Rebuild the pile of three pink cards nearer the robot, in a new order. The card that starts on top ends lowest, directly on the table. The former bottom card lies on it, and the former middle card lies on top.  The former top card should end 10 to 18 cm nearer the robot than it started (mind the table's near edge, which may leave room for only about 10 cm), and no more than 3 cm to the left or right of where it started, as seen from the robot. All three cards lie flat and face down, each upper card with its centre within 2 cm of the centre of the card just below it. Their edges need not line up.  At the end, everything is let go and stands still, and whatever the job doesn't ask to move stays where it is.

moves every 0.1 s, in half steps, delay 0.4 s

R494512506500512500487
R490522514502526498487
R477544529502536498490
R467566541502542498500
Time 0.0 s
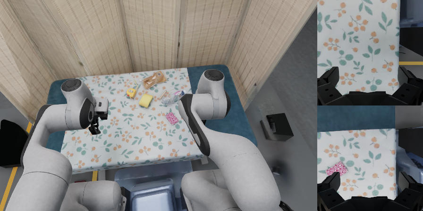C560 R542716357498600499503499400085e550630239 L419714348500600500505500400085e425630230

R459582549502542498500
R456590555500540498500
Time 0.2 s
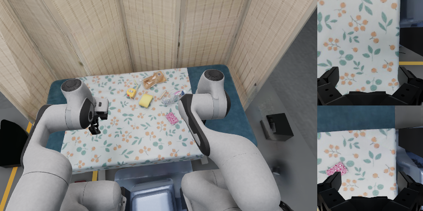C560 R542716357498600499499499400072e549630240 L419714348500600500505500400085e425630230

R459584551500534500500
R459582553500532500500
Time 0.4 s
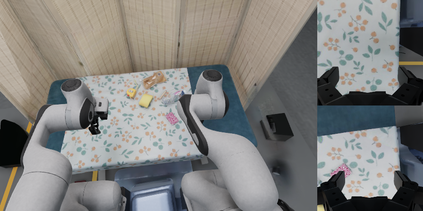C560 R540718359499600501490501401072e548629242 L419714348500600500505500400085e425630230

R458580557500532500500
R454580561500532500500
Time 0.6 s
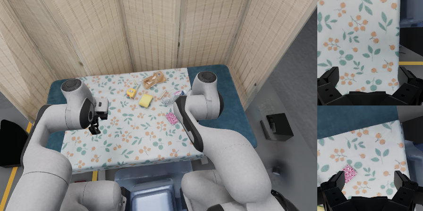C560 R537724363500600502480502402072e547627247 L419714348500600500505500400085e425630230

R463562549500524502500
R463562553500524502500
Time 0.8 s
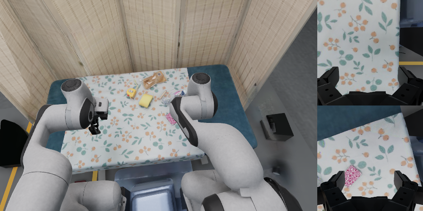C560 R534729366500600502473502404072e546625253 L419714348500600500505500400085e425630230

R460564557500526502500
R456572561500528502500
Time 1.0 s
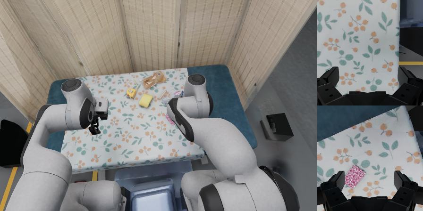C560 R531735369502600503466503406072e544624259 L419714348500600500505500400085e425630230

R463564553500522500500
R465572553500524500500
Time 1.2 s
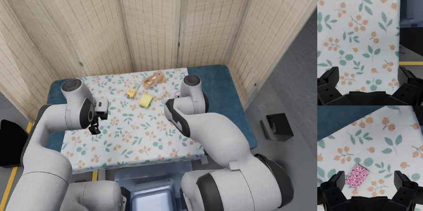C560 R529739372502600503461503408072e543623265 L419714348500600500505500400085e425630230

R466576555500524498500
R466584559500528498500
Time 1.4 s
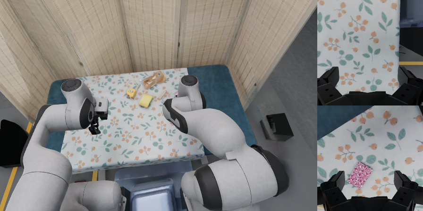C560 R526743376501600504455504411072e543622271 L419714348500600500505500400085e425630230

R473568547500520498500
R473576547500522498500
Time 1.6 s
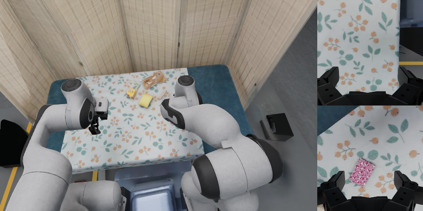C560 R523747378501600503450503413072e542622278 L419714348500600500505500400085e425630230

R473580545502526498500
R473582545502528498500
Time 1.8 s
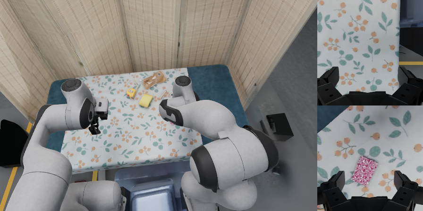C560 R521752382502600504445504417072e542622285 L419714348500600500505500400085e425630230

R479564533502520500500
R481560529502518500500
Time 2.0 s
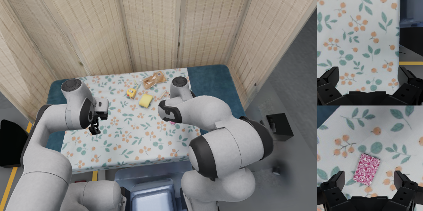C560 R519756384502600503441504419072e542623291 L419714348500600500505500400085e425630230

R483554526502518500500
R485550524502520498500
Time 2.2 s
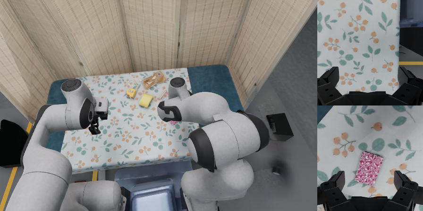C560 R517761387504600504435505424072e542625297 L419714348500600500505500400085e425630230

R487546522502518498500
R489542520502516500500
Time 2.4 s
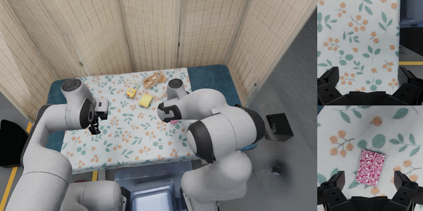C560 R516765388504600503432505427072e542626302 L419714348500600500505500400085e425630230

R492532518502510500500
R494528516502512500500
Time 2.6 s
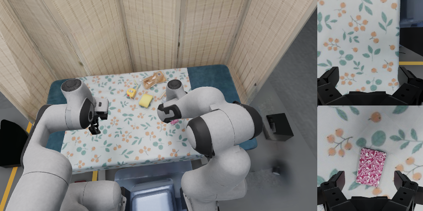C560 R515768389504600503429505430072e542628306 L419714348500600500505500400085e425630230

R496526514504514498500
R494528514504516498500
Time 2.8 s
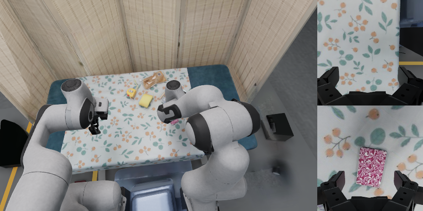C560 R515771390505600503426505433072e542629309 L419714348500600500505500400085e425630230

R494530512504518498500
R494530512504516498500
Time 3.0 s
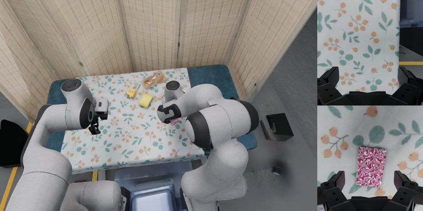C560 R514772390504600503424505435072e542630310 L419714348500600500505500400085e425630230

R496524510502512498500
R496518510502506500500
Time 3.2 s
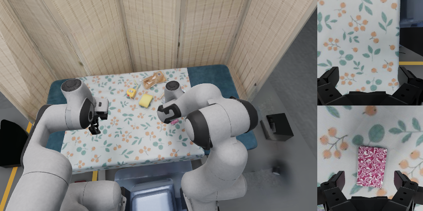C560 R514773391505600503422506438072e541630311 L419714348500600500505500400085e425630230

R498514510
R498512510
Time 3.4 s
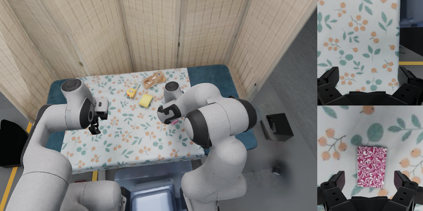C560 R514775391506600503419506442072e541631312 L419714348500600500505500400085e425630230

R498510508
R498510508
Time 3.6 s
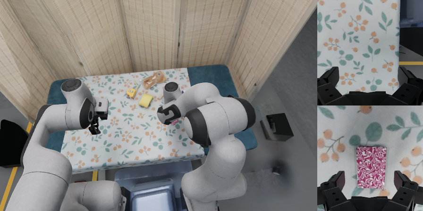C560 R514776391506600503418506443072e541631313 L419714348500600500505500400085e425630230

R498510506
R498508506
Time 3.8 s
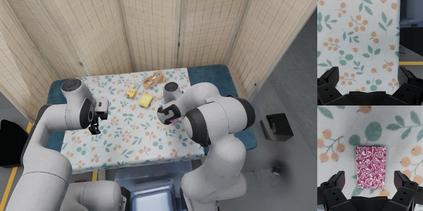C560 R514776391506600503418506443072e541631314 L419714348500600500505500400085e425630230

R498506504
R500502502
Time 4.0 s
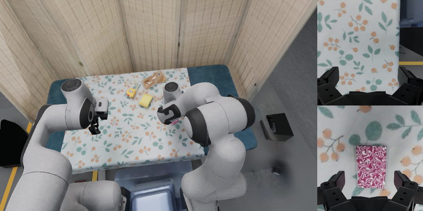C560 R514776391506600503418506444072e541631314 L419714348500600500505500400085e425630230

hold
hold
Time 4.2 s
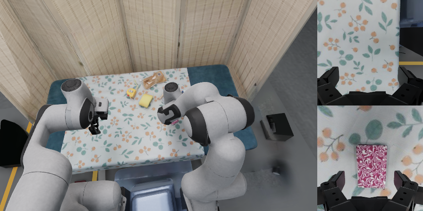C560 R514777392506600504417507444072e541632315 L419714348500600500505500400085e425630230

hold
hold
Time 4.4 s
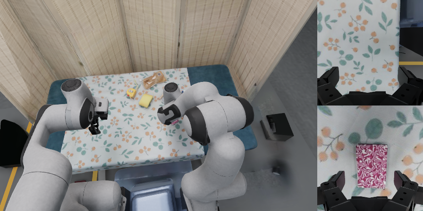C560 R513777392506600504417507444072e540632315 L419714348500600500505500400085e425630230

hold
hold
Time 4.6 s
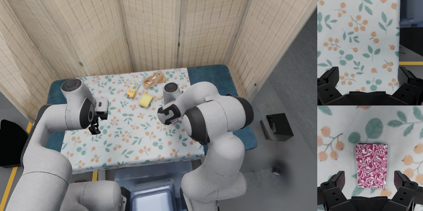C560 R513777392506600504417507444072e540632315 L419714348500600500505500400085e425630230

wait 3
R500514498
R500528496500502500500
R500534496
R498542496
R498542496
R498536498
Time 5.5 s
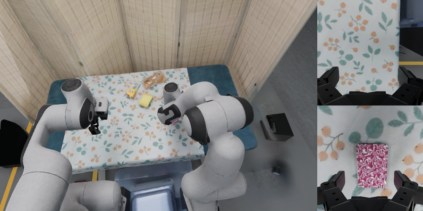C560 R514778392506600504417507444072e540633316 L419714348500600500505500400085e425630230

R498528500
R498526502
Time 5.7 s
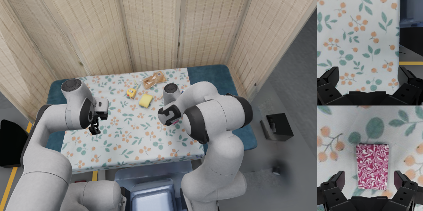C560 R514780392506600504417507444072e540633317 L419714348500600500505500400085e425630230

R498524504
R496522504
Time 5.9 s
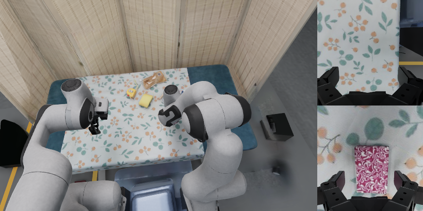C560 R514782392506600504417507444072e540634319 L419714348500600500505500400085e425630230

R496522504
R496520504
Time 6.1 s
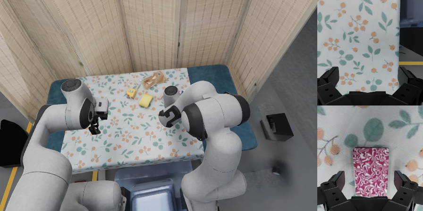C560 R514784391506600504417507444072e540635320 L419714348500600500505500400085e425630230

R496516506
R498512506
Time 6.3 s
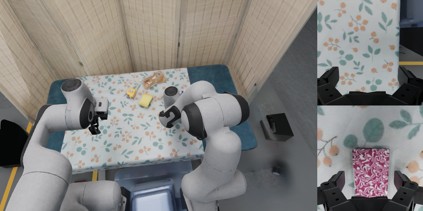C560 R514785391506600504417507444072e540635321 L419714348500600500505500400085e425630230

R498510506
R498508506
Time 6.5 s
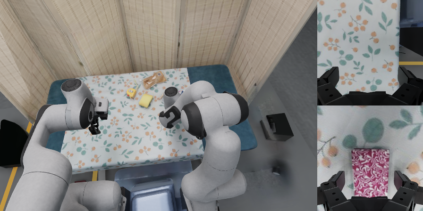C560 R514786391506600504417507444072e539636321 L419714348500600500505500400085e425630230

R498508504
R498508504
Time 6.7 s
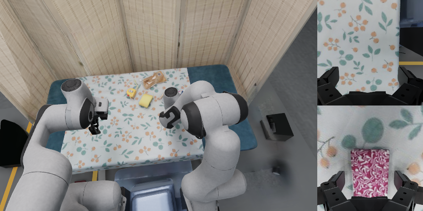C560 R514786391506600504417507444072e539636322 L419714348500600500505500400085e425630230

R498506502
R498504502
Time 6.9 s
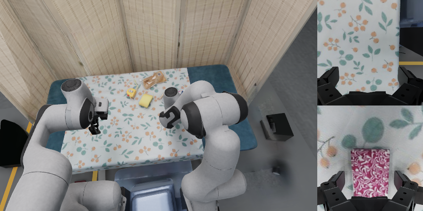C560 R514786391506600504417507445072e539636322 L419714348500600500505500400085e425630230

hold
hold
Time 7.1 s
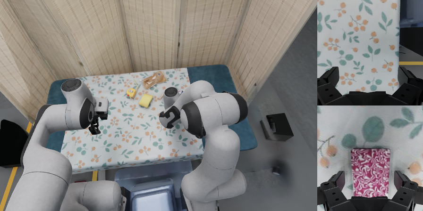C560 R514787392506600504417507445072e539637322 L419714348500600500505500400085e425630230

hold
hold
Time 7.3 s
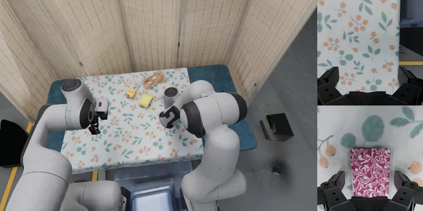C560 R514788392506600504417507445072e539637323 L419714348500600500505500400085e425630230

hold
R502498498500500498472
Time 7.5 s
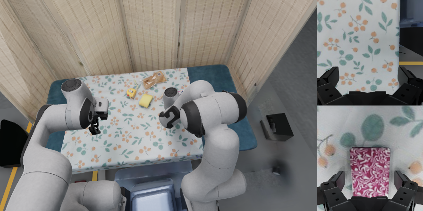C560 R513788392506600504417507445072e539637323 L419714348500600500505500400085e425630230

R502498498500500498472
R500498498500500500476
R504500498500500500485
R508504498500502500492
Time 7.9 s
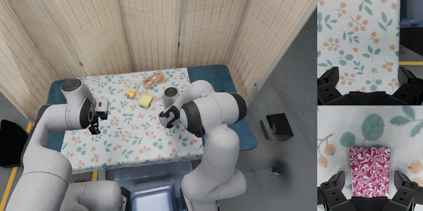C560 R513788392506600504417507445069e539637323 L419714348500600500505500400085e425630230

R506504496498500500492
R502504496500500500492
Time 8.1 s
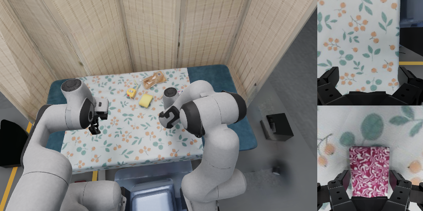C560 R513787392506600504417507444052e539637323 L419714348500600500505500400085e425630230

R500504496
R500504496
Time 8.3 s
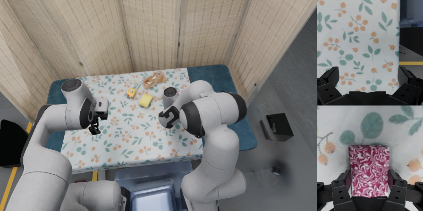C560 R513787392506600504417507445052e539637323 L419714348500600500505500400085e425630230

R500504496
R500504496
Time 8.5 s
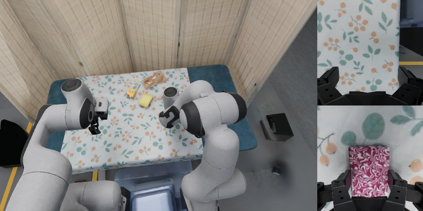C560 R513787392506600505417508445052e539637323 L419714348500600500505500400085e425630230

R500504496
R500504496
R500504496
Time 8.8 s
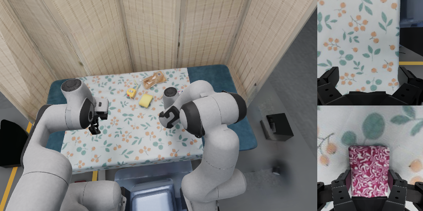C560 R513787392506600505417508445052e539637322 L419714348500600500505500400085e425630230

R500504496
R500496496
R500488496
R500474496
R500462496
R500454496
R500448496
R500452494
R500456492
R498464492
R498470492
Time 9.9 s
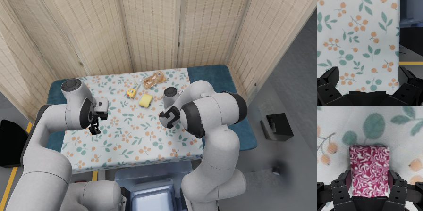C560 R514785393506600505417508445052e539636321 L419714348500600500505500400085e425630230

R498474492
R498476492
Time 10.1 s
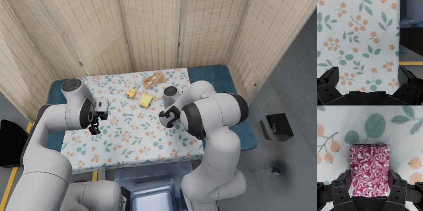C560 R514784393506600506417509445052e539635320 L419714348500600500505500400085e425630230

R498476492
R498476496
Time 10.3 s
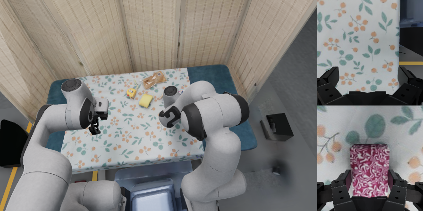C560 R514783393506600506417509445052e539635320 L419714348500600500505500400085e425630230

R500482496
R500490498
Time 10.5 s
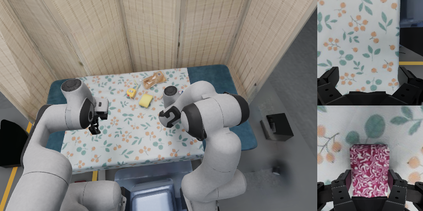C560 R514783392506600505417508445052e539635319 L419714348500600500505500400085e425630230

hold
R500504498
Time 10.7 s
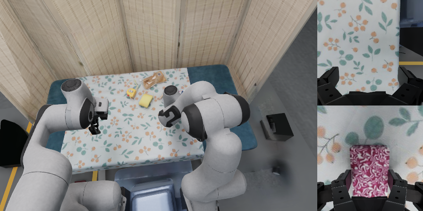C560 R513781392506600505417508445052e540634318 L419714348500600500505500400085e425630230

R500506500
R500506502
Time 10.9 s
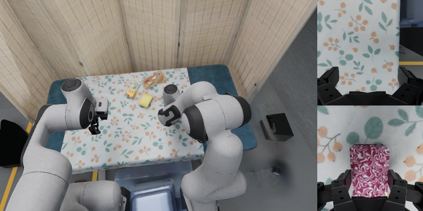C560 R513779392506600505417508445052e540633317 L419714348500600500505500400085e425630230

R498504504
R498504504
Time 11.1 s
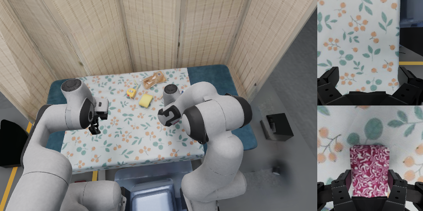C560 R514779391506600505417508445052e540633316 L419714348500600500505500400085e425630230

R498504504
R498504504
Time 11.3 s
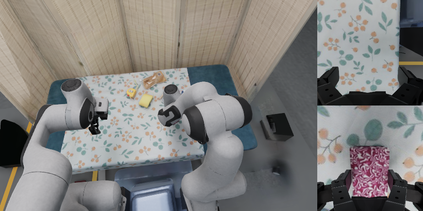C560 R514779391506600504417508445052e540633316 L419714348500600500505500400085e425630230

R498504504
R498504504
R500502492498500502490
R503500480
R505498456498500504490
R510496432
R514490412500500504490
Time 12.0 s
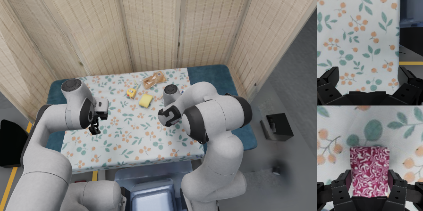C560 R514780391506600504417507445052e540633316 L419714348500600500505500400085e425630230

R519484398500500504490
R516480416
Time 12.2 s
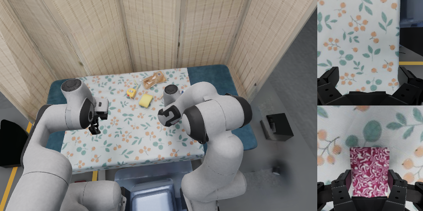C560 R514780390505600503417506445052e540633316 L419714348500600500505500400085e425630230

R518484418
R518488422504498504490
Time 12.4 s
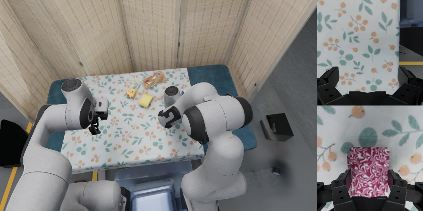C560 R514782385505600501417504445052e540632315 L419714348500600500505500400085e425630230

R516494428
R516502436
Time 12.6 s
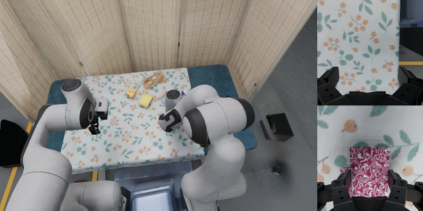C560 R515782378504600500417503445052e540630312 L419714348500600500505500400085e425630230

R513506448
R511510458504500502490
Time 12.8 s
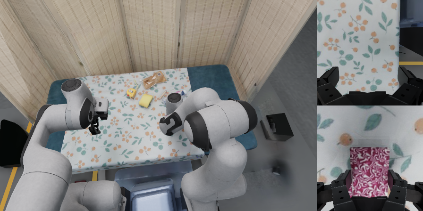C560 R516781373503600500417502445052e541629308 L419714348500600500505500400085e425630230

R509508466
R507508472
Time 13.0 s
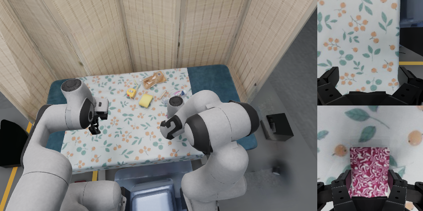C560 R517782368502600499417502444052e541628307 L419714348500600500505500400085e425630230

R506502482
R506506488502500502490
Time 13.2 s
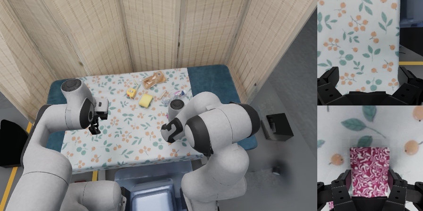C560 R517783365502600499417501444052e541628306 L419714348500600500505500400085e425630230

R506508492
R504512492
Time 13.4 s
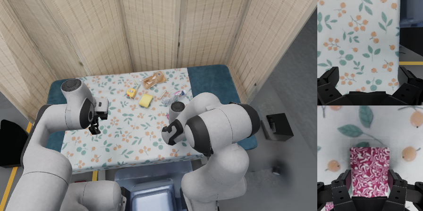C560 R518784363501600499417501444052e541628306 L419714348500600500505500400085e425630230

R502518490
R502516492
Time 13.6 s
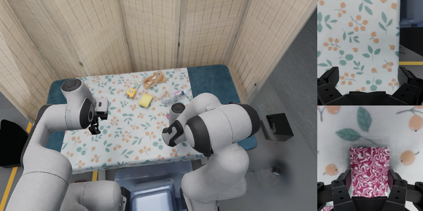C560 R518785362501600499417501444052e541628306 L419714348500600500505500400085e425630230

R504514494
R502508496
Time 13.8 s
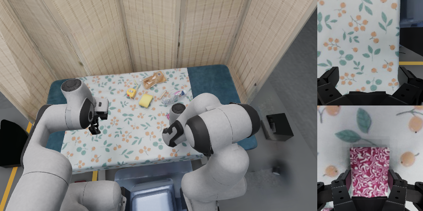C560 R518785361501600499417500445052e541628306 L419714348500600500505500400085e425630230

R502504498
hold
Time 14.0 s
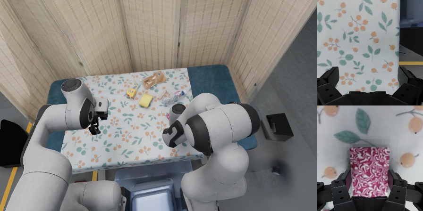C560 R518786361500600499417500445052e541628307 L419714348500600500505500400085e425630230

hold
R500502498
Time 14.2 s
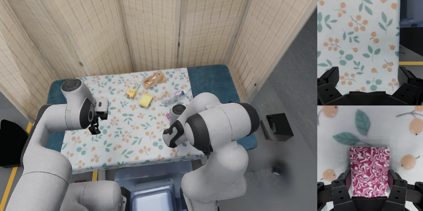C560 R518787360500600499417500445052e541628308 L419714348500600500505500400085e425630230

R498502496
R498502496
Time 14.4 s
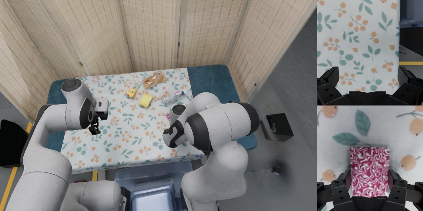C560 R518787361500600499417500444052e541628308 L419714348500600500505500400085e425630230

hold
hold
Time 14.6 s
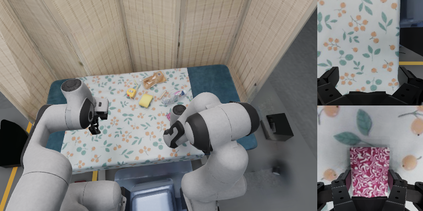C560 R519787361500600500417500444052e541629308 L419714348500600500505500400085e425630230

hold
hold
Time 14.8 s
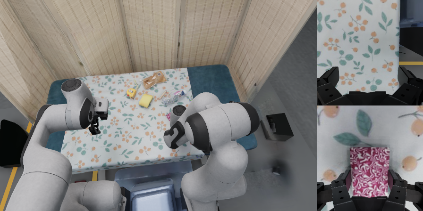C560 R518787360500600500417500444052e541629308 L419714348500600500505500400085e425630230

R500500502500500502526
R500500502500500502526
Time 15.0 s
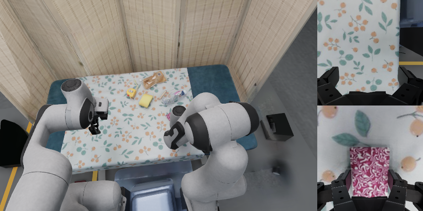C560 R518787360500600500417500444052e541629308 L419714348500600500505500400085e425630230

R500500500500500500525
R500500500500500500516
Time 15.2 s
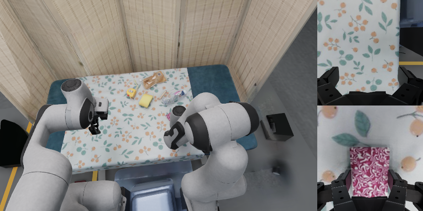C560 R518787360500600500417500444052e541629308 L419714348500600500505500400085e425630230

R500500500500500500507
hold
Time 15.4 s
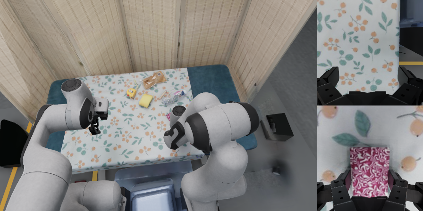C560 R518787360500600500417500444062e541629308 L419714348500600500505500400085e425630230

hold
hold
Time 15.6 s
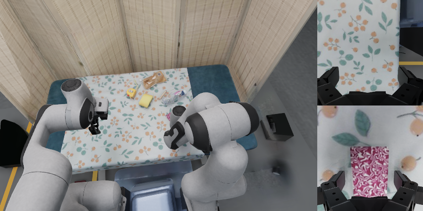C560 R518787360500600500417500444078e541629308 L419714348500600500505500400085e425630230

hold
hold
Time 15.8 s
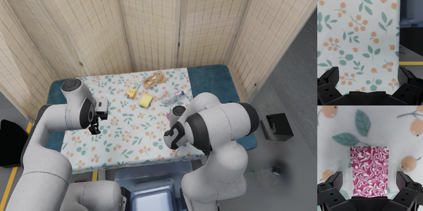C560 R518787360500600500417500444078e541629308 L419714348500600500505500400085e425630230

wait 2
R500486510
R497474522
R493464550
R490458574
R492462574
R490472582
R488484584
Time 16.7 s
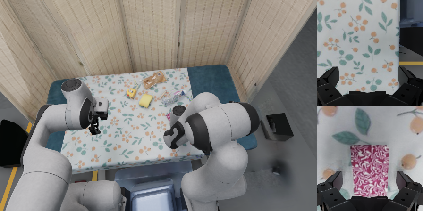C560 R518786362499600501417500445078e541628308 L419714348500600500505500400085e425630230

R486494586494498500500
R486510582494498500500
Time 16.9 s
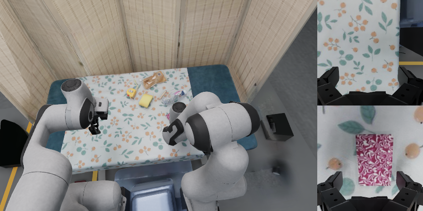C560 R517783368500600502416501445078e541628307 L419714348500600500505500400085e425630230

R488520574492498500500
R492526562492498500500
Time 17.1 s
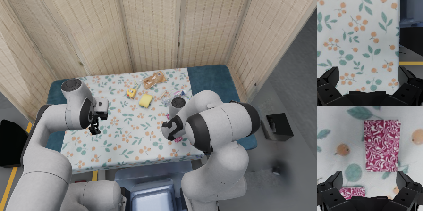C560 R517781374500600503416502445078e541629308 L419714348500600500505500400085e425630230

R495524552494498500500
R495520544
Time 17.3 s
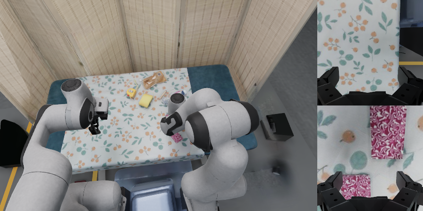C560 R515780380500600503416502445078e541630311 L419714348500600500505500400085e425630230

R497512532
R497510524496496498500
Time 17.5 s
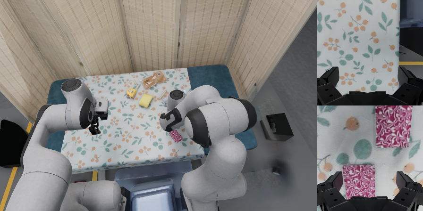C560 R515782384499600502416501445078e541632315 L419714348500600500505500400085e425630230

R499510518496496496500
R500512516496496496500
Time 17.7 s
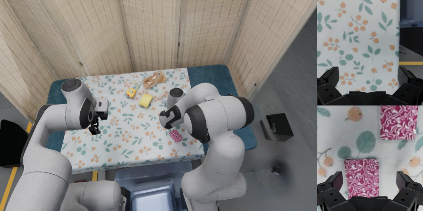C560 R514784387499600502416500446078e541634318 L419714348500600500505500400085e425630230

R500514516496496496500
R499516518498496496500
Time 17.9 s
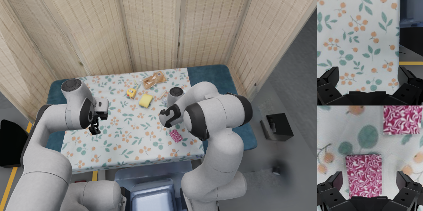C560 R514785389498600502416499446078e541635320 L419714348500600500505500400085e425630230

R499514518498496496500
R498508516
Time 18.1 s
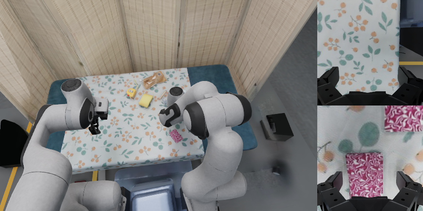C560 R514786390498600501416499446078e541636321 L419714348500600500505500400085e425630230

R498502514
R498498512
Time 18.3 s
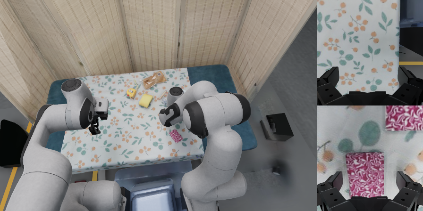C560 R514787390498600501416499446078e541636322 L419714348500600500505500400085e425630230

R498496510
R500496510
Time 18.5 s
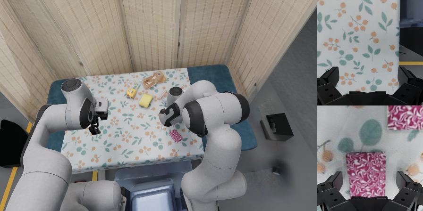C560 R514788390499600500416499446078e541637323 L419714348500600500505500400085e425630230

R500496508
R500498504
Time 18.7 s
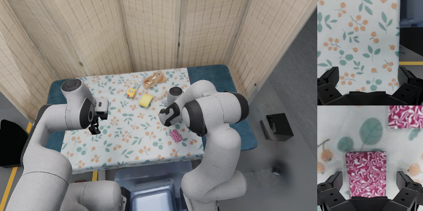C560 R514789391498600500416499446078e541638324 L419714348500600500505500400085e425630230

hold
hold
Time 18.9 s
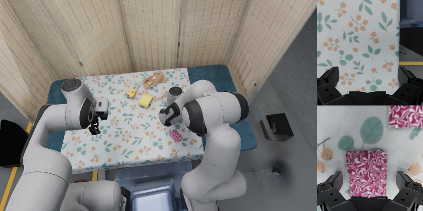C560 R514788391499600501416500445078e541638324 L419714348500600500505500400085e425630230

hold
hold
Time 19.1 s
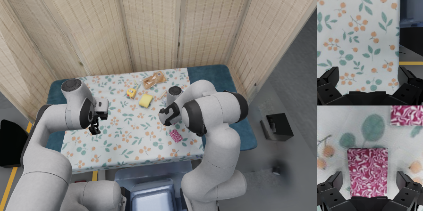C560 R514788392500600501417500445078e540638324 L419714348500600500505500400085e425630230

hold
hold
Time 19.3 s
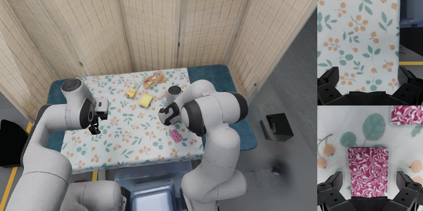C560 R514788392500600500417500444078e540638324 L419714348500600500505500400085e425630230

hold
R500500498500500500466
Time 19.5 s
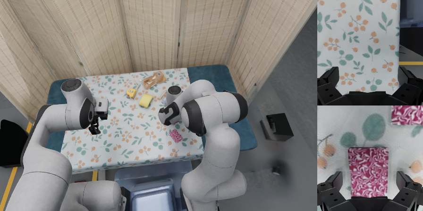C560 R514788392500600500417500445078e540638324 L419714348500600500505500400085e425630230

R500500498500500500466
R500500498500500500470
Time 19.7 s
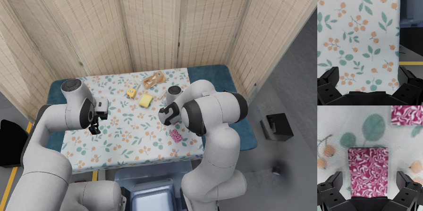C560 R514788392500600500417500445078e540638324 L419714348500600500505500400085e425630230

R500500498500500500479
R504502502500500500489
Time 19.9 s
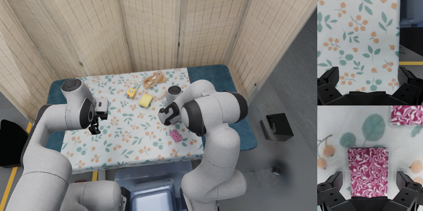C560 R514788392500600500417500445075e540638324 L419714348500600500505500400085e425630230

R508506500500500500492
R504496500500500502492
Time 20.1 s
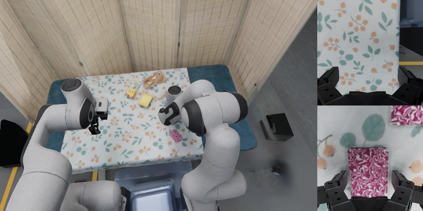C560 R513788392500600500417500444055e540638324 L419714348500600500505500400085e425630230

R502488500500500502492
R502476500
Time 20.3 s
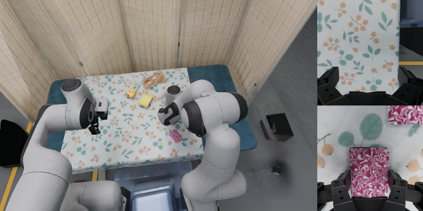C560 R513788392500600500417500445053e540637324 L419714348500600500505500400085e425630230

R500462500
R498456498
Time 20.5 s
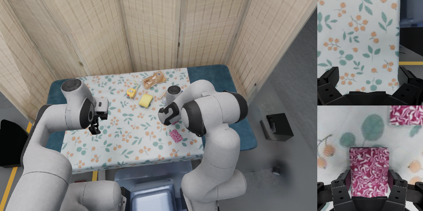C560 R514788392501600500417500445053e540637324 L419714348500600500505500400085e425630230

R494450496
R492456494
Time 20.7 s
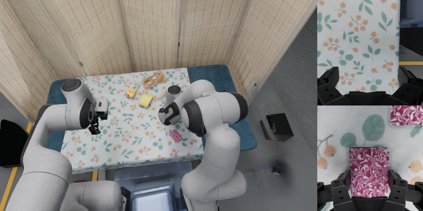C560 R514788392500600500416500445053e540637324 L419714348500600500505500400085e425630230

R492464492
R492474490
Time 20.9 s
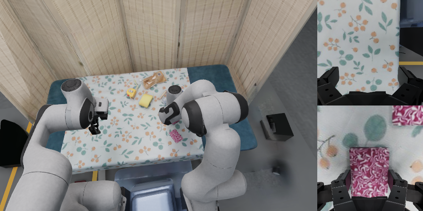C560 R515786393501600500416501445053e540637323 L419714348500600500505500400085e425630230

R494480488
R494482488
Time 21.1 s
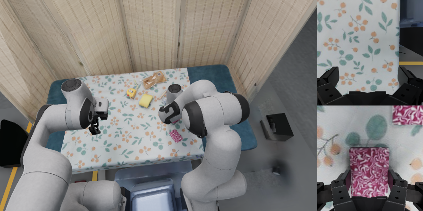C560 R515784393501600501416501445053e541636321 L419714348500600500505500400085e425630230

R494482488
R496484490
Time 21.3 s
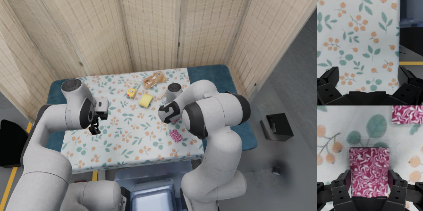C560 R515783393501600501416502445053e541635321 L419714348500600500505500400085e425630230

R498488490
R500492492
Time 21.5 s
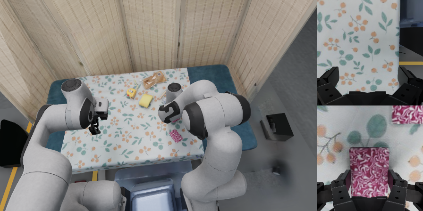C560 R514783393501600500416501445053e541635320 L419714348500600500505500400085e425630230

R500498496
hold
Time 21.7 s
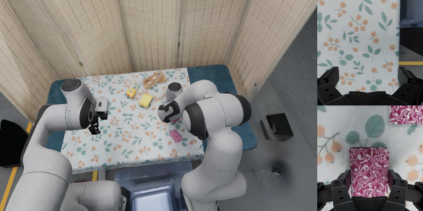C560 R514782393500600500416500445053e541635319 L419714348500600500505500400085e425630230

hold
R500504502
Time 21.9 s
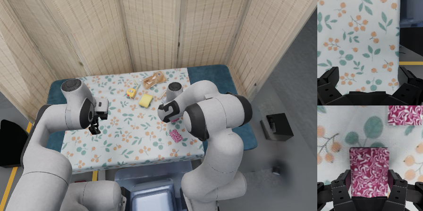C560 R514781392500600500417500445053e541634318 L419714348500600500505500400085e425630230

R500504502
R500504502
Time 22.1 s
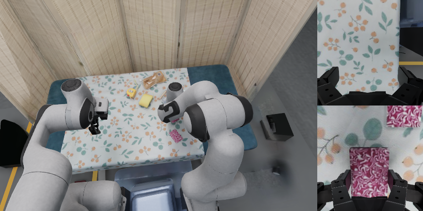C560 R514780392500600500417500445053e541634318 L419714348500600500505500400085e425630230

R500504502
R498504502
R500504502
R500504502
R500502490
R503500478
R505498454
R508492432
R510486414
R513480404506498500490
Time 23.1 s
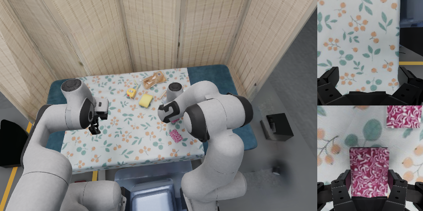C560 R514781391500600499417499445053e541634318 L419714348500600500505500400085e425630230

R512478422506498500490
R514482422506498500490
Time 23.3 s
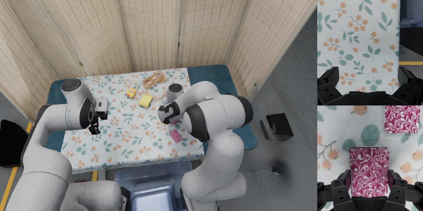C560 R515782387500600498417499445053e541633317 L419714348500600500505500400085e425630230

R512486426506498500490
R512490432506498500490
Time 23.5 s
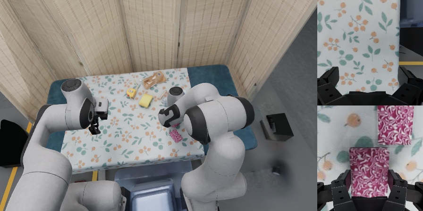C560 R515782381500600497417498445053e541631314 L419714348500600500505500400085e425630230

R510500440506498500490
R507504452506498500490
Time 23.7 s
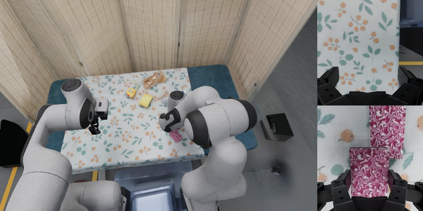C560 R516781375500600497417499444053e541629310 L419714348500600500505500400085e425630230

R505508462506500502490
R501508470
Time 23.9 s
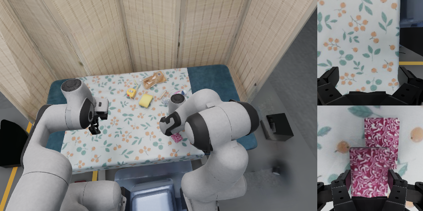C560 R517781370500600497417499444053e541628307 L419714348500600500505500400085e425630230

R501506476
R498508484
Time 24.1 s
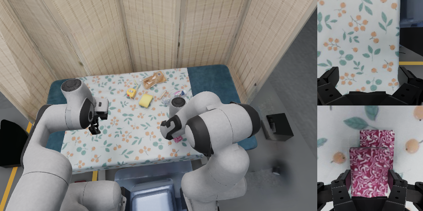C560 R518782365500600498417499444053e541627305 L419714348500600500505500400085e425630230

R496510490
R496512492
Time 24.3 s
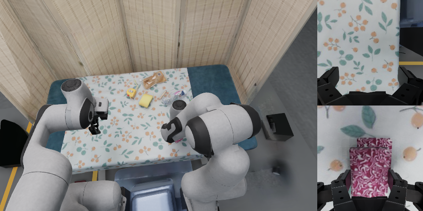C560 R519783363500600498417499444053e541627305 L419714348500600500505500400085e425630230

R496516494
R496516496
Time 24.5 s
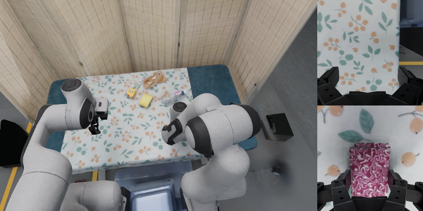C560 R519784361500600498417499444053e541627305 L419714348500600500505500400085e425630230

R496512498
R494510502
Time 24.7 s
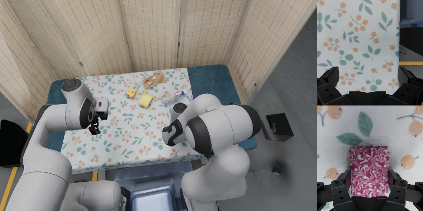C560 R519784360500600498417499444053e541627305 L419714348500600500505500400085e425630230

R494506504
R494504504
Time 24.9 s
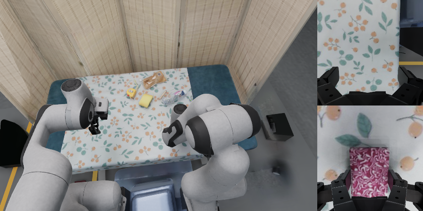C560 R519785360500600498417499444053e541628306 L419714348500600500505500400085e425630230

R494504504
R496504502
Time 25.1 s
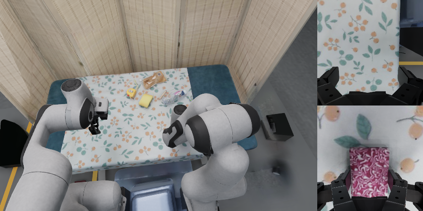C560 R519786359499600498417499444053e541628306 L419714348500600500505500400085e425630230

R498504500
hold
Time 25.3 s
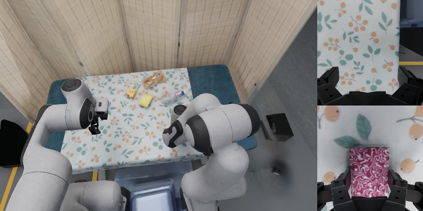C560 R519786360499600499417499444053e541628306 L419714348500600500505500400085e425630230

hold
hold
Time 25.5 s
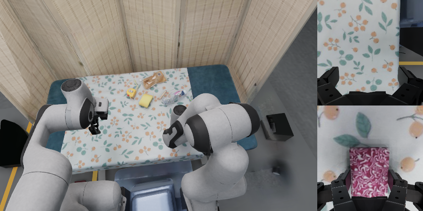C560 R519786360500600500417499444053e541628307 L419714348500600500505500400085e425630230

hold
hold
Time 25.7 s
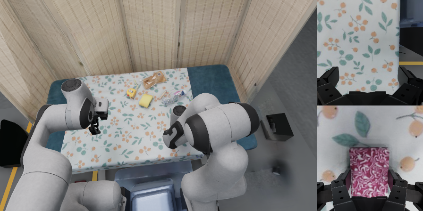C560 R518787360499600500417500444053e541628307 L419714348500600500505500400085e425630230

R500498500500498498526
R500498500500498498526
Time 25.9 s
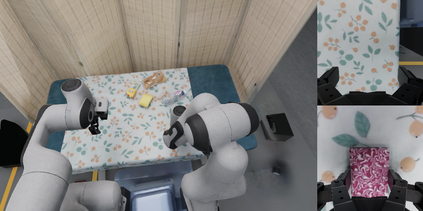C560 R518787360499600500417500444053e541628307 L419714348500600500505500400085e425630230

R500498500500500500524
R500498500500500500515
R500498500500500500506
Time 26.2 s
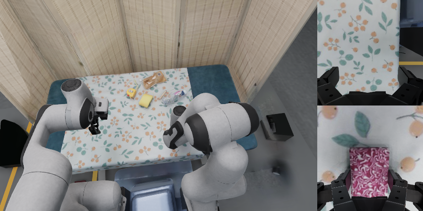C560 R519787360500600500417500444054e541628307 L419714348500600500505500400085e425630230

hold
hold
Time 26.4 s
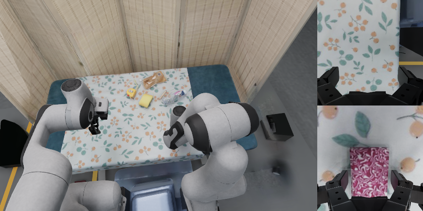C560 R518787360500600500418500443072e540628307 L419714348500600500505500400085e425630230

hold
hold
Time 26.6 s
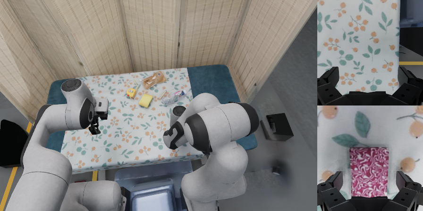C560 R518787360500600500418500443078e540628307 L419714348500600500505500400085e425630230

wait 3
R500476500
R500454500
R502420500
R506392496
R508388494
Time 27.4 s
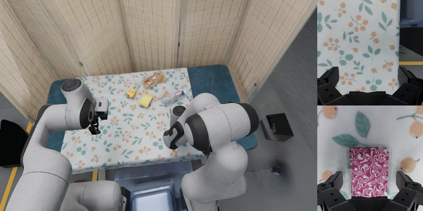C560 R518786360500600500417500444078e540628307 L419714348500600500505500400085e425630230

R510394490
R508428486
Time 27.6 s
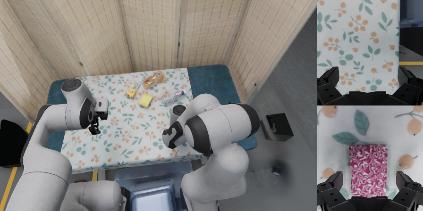C560 R517783361499600500417499444078e540627302 L419714348500600500505500400085e425630230

R506460484
R503486482
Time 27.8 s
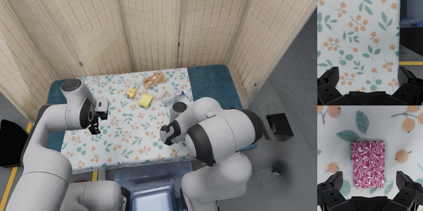C560 R517775361499600500417499445078e540624294 L419714348500600500505500400085e425630230

R500500484
R498504486
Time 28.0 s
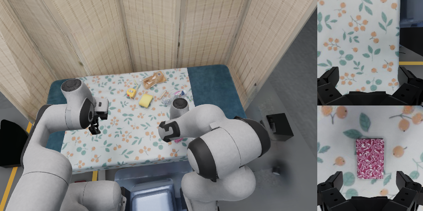C560 R518768362500600501417500445078e541623285 L419714348500600500505500400085e425630230

R496504488
R496502492
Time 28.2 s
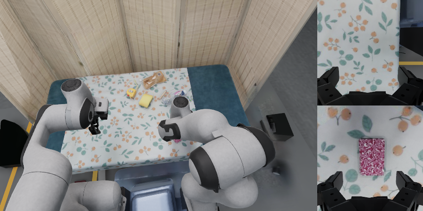C560 R519766362500600502417501444078e541622282 L419714348500600500505500400085e425630230

R498500496
hold
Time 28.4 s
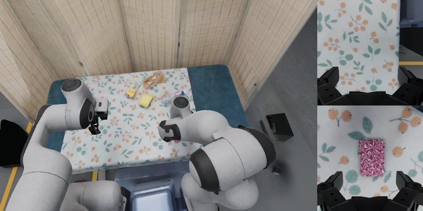C560 R519766361500600502417501444078e541622281 L419714348500600500505500400085e425630230

hold
hold
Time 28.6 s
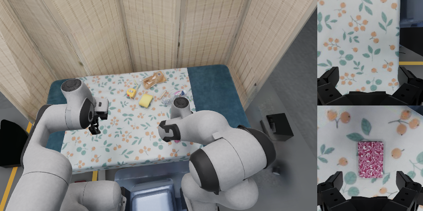C560 R519766360500600501417500444078e541622281 L419714348500600500505500400085e425630230

hold
hold
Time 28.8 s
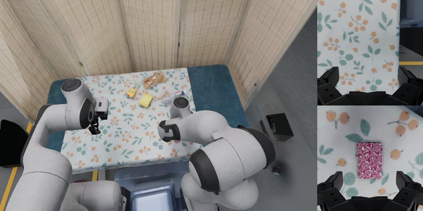C560 R518767360500600500418500443078e541622281 L419714348500600500505500400085e425630230

hold
hold
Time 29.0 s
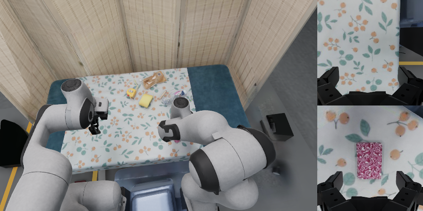C560 R518767360500600500418500443078e541622281 L419714348500600500505500400085e425630230

hold
hold
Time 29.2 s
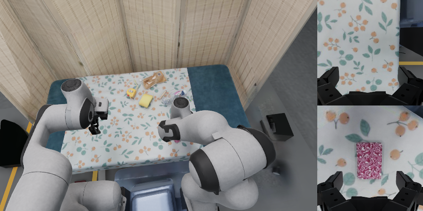C560 R518767360500600500418500443078e541622281 L419714348500600500505500400085e425630230

hold
hold
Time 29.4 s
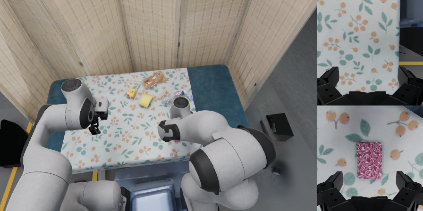C560 R518766360500600500418500443078e541622281 L419714348500600500505500400085e425630230

hold
hold
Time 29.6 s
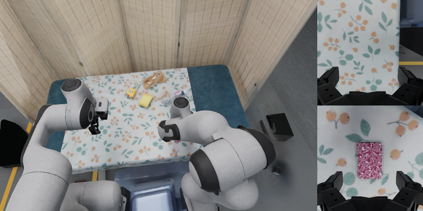C560 R518766360500600500418500443078e541622281 L419714348500600500505500400085e425630230

hold
hold
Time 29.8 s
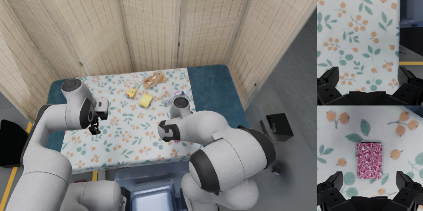C560 R518766360500600500418500443078e541622281 L419714348500600500505500400085e425630230

done
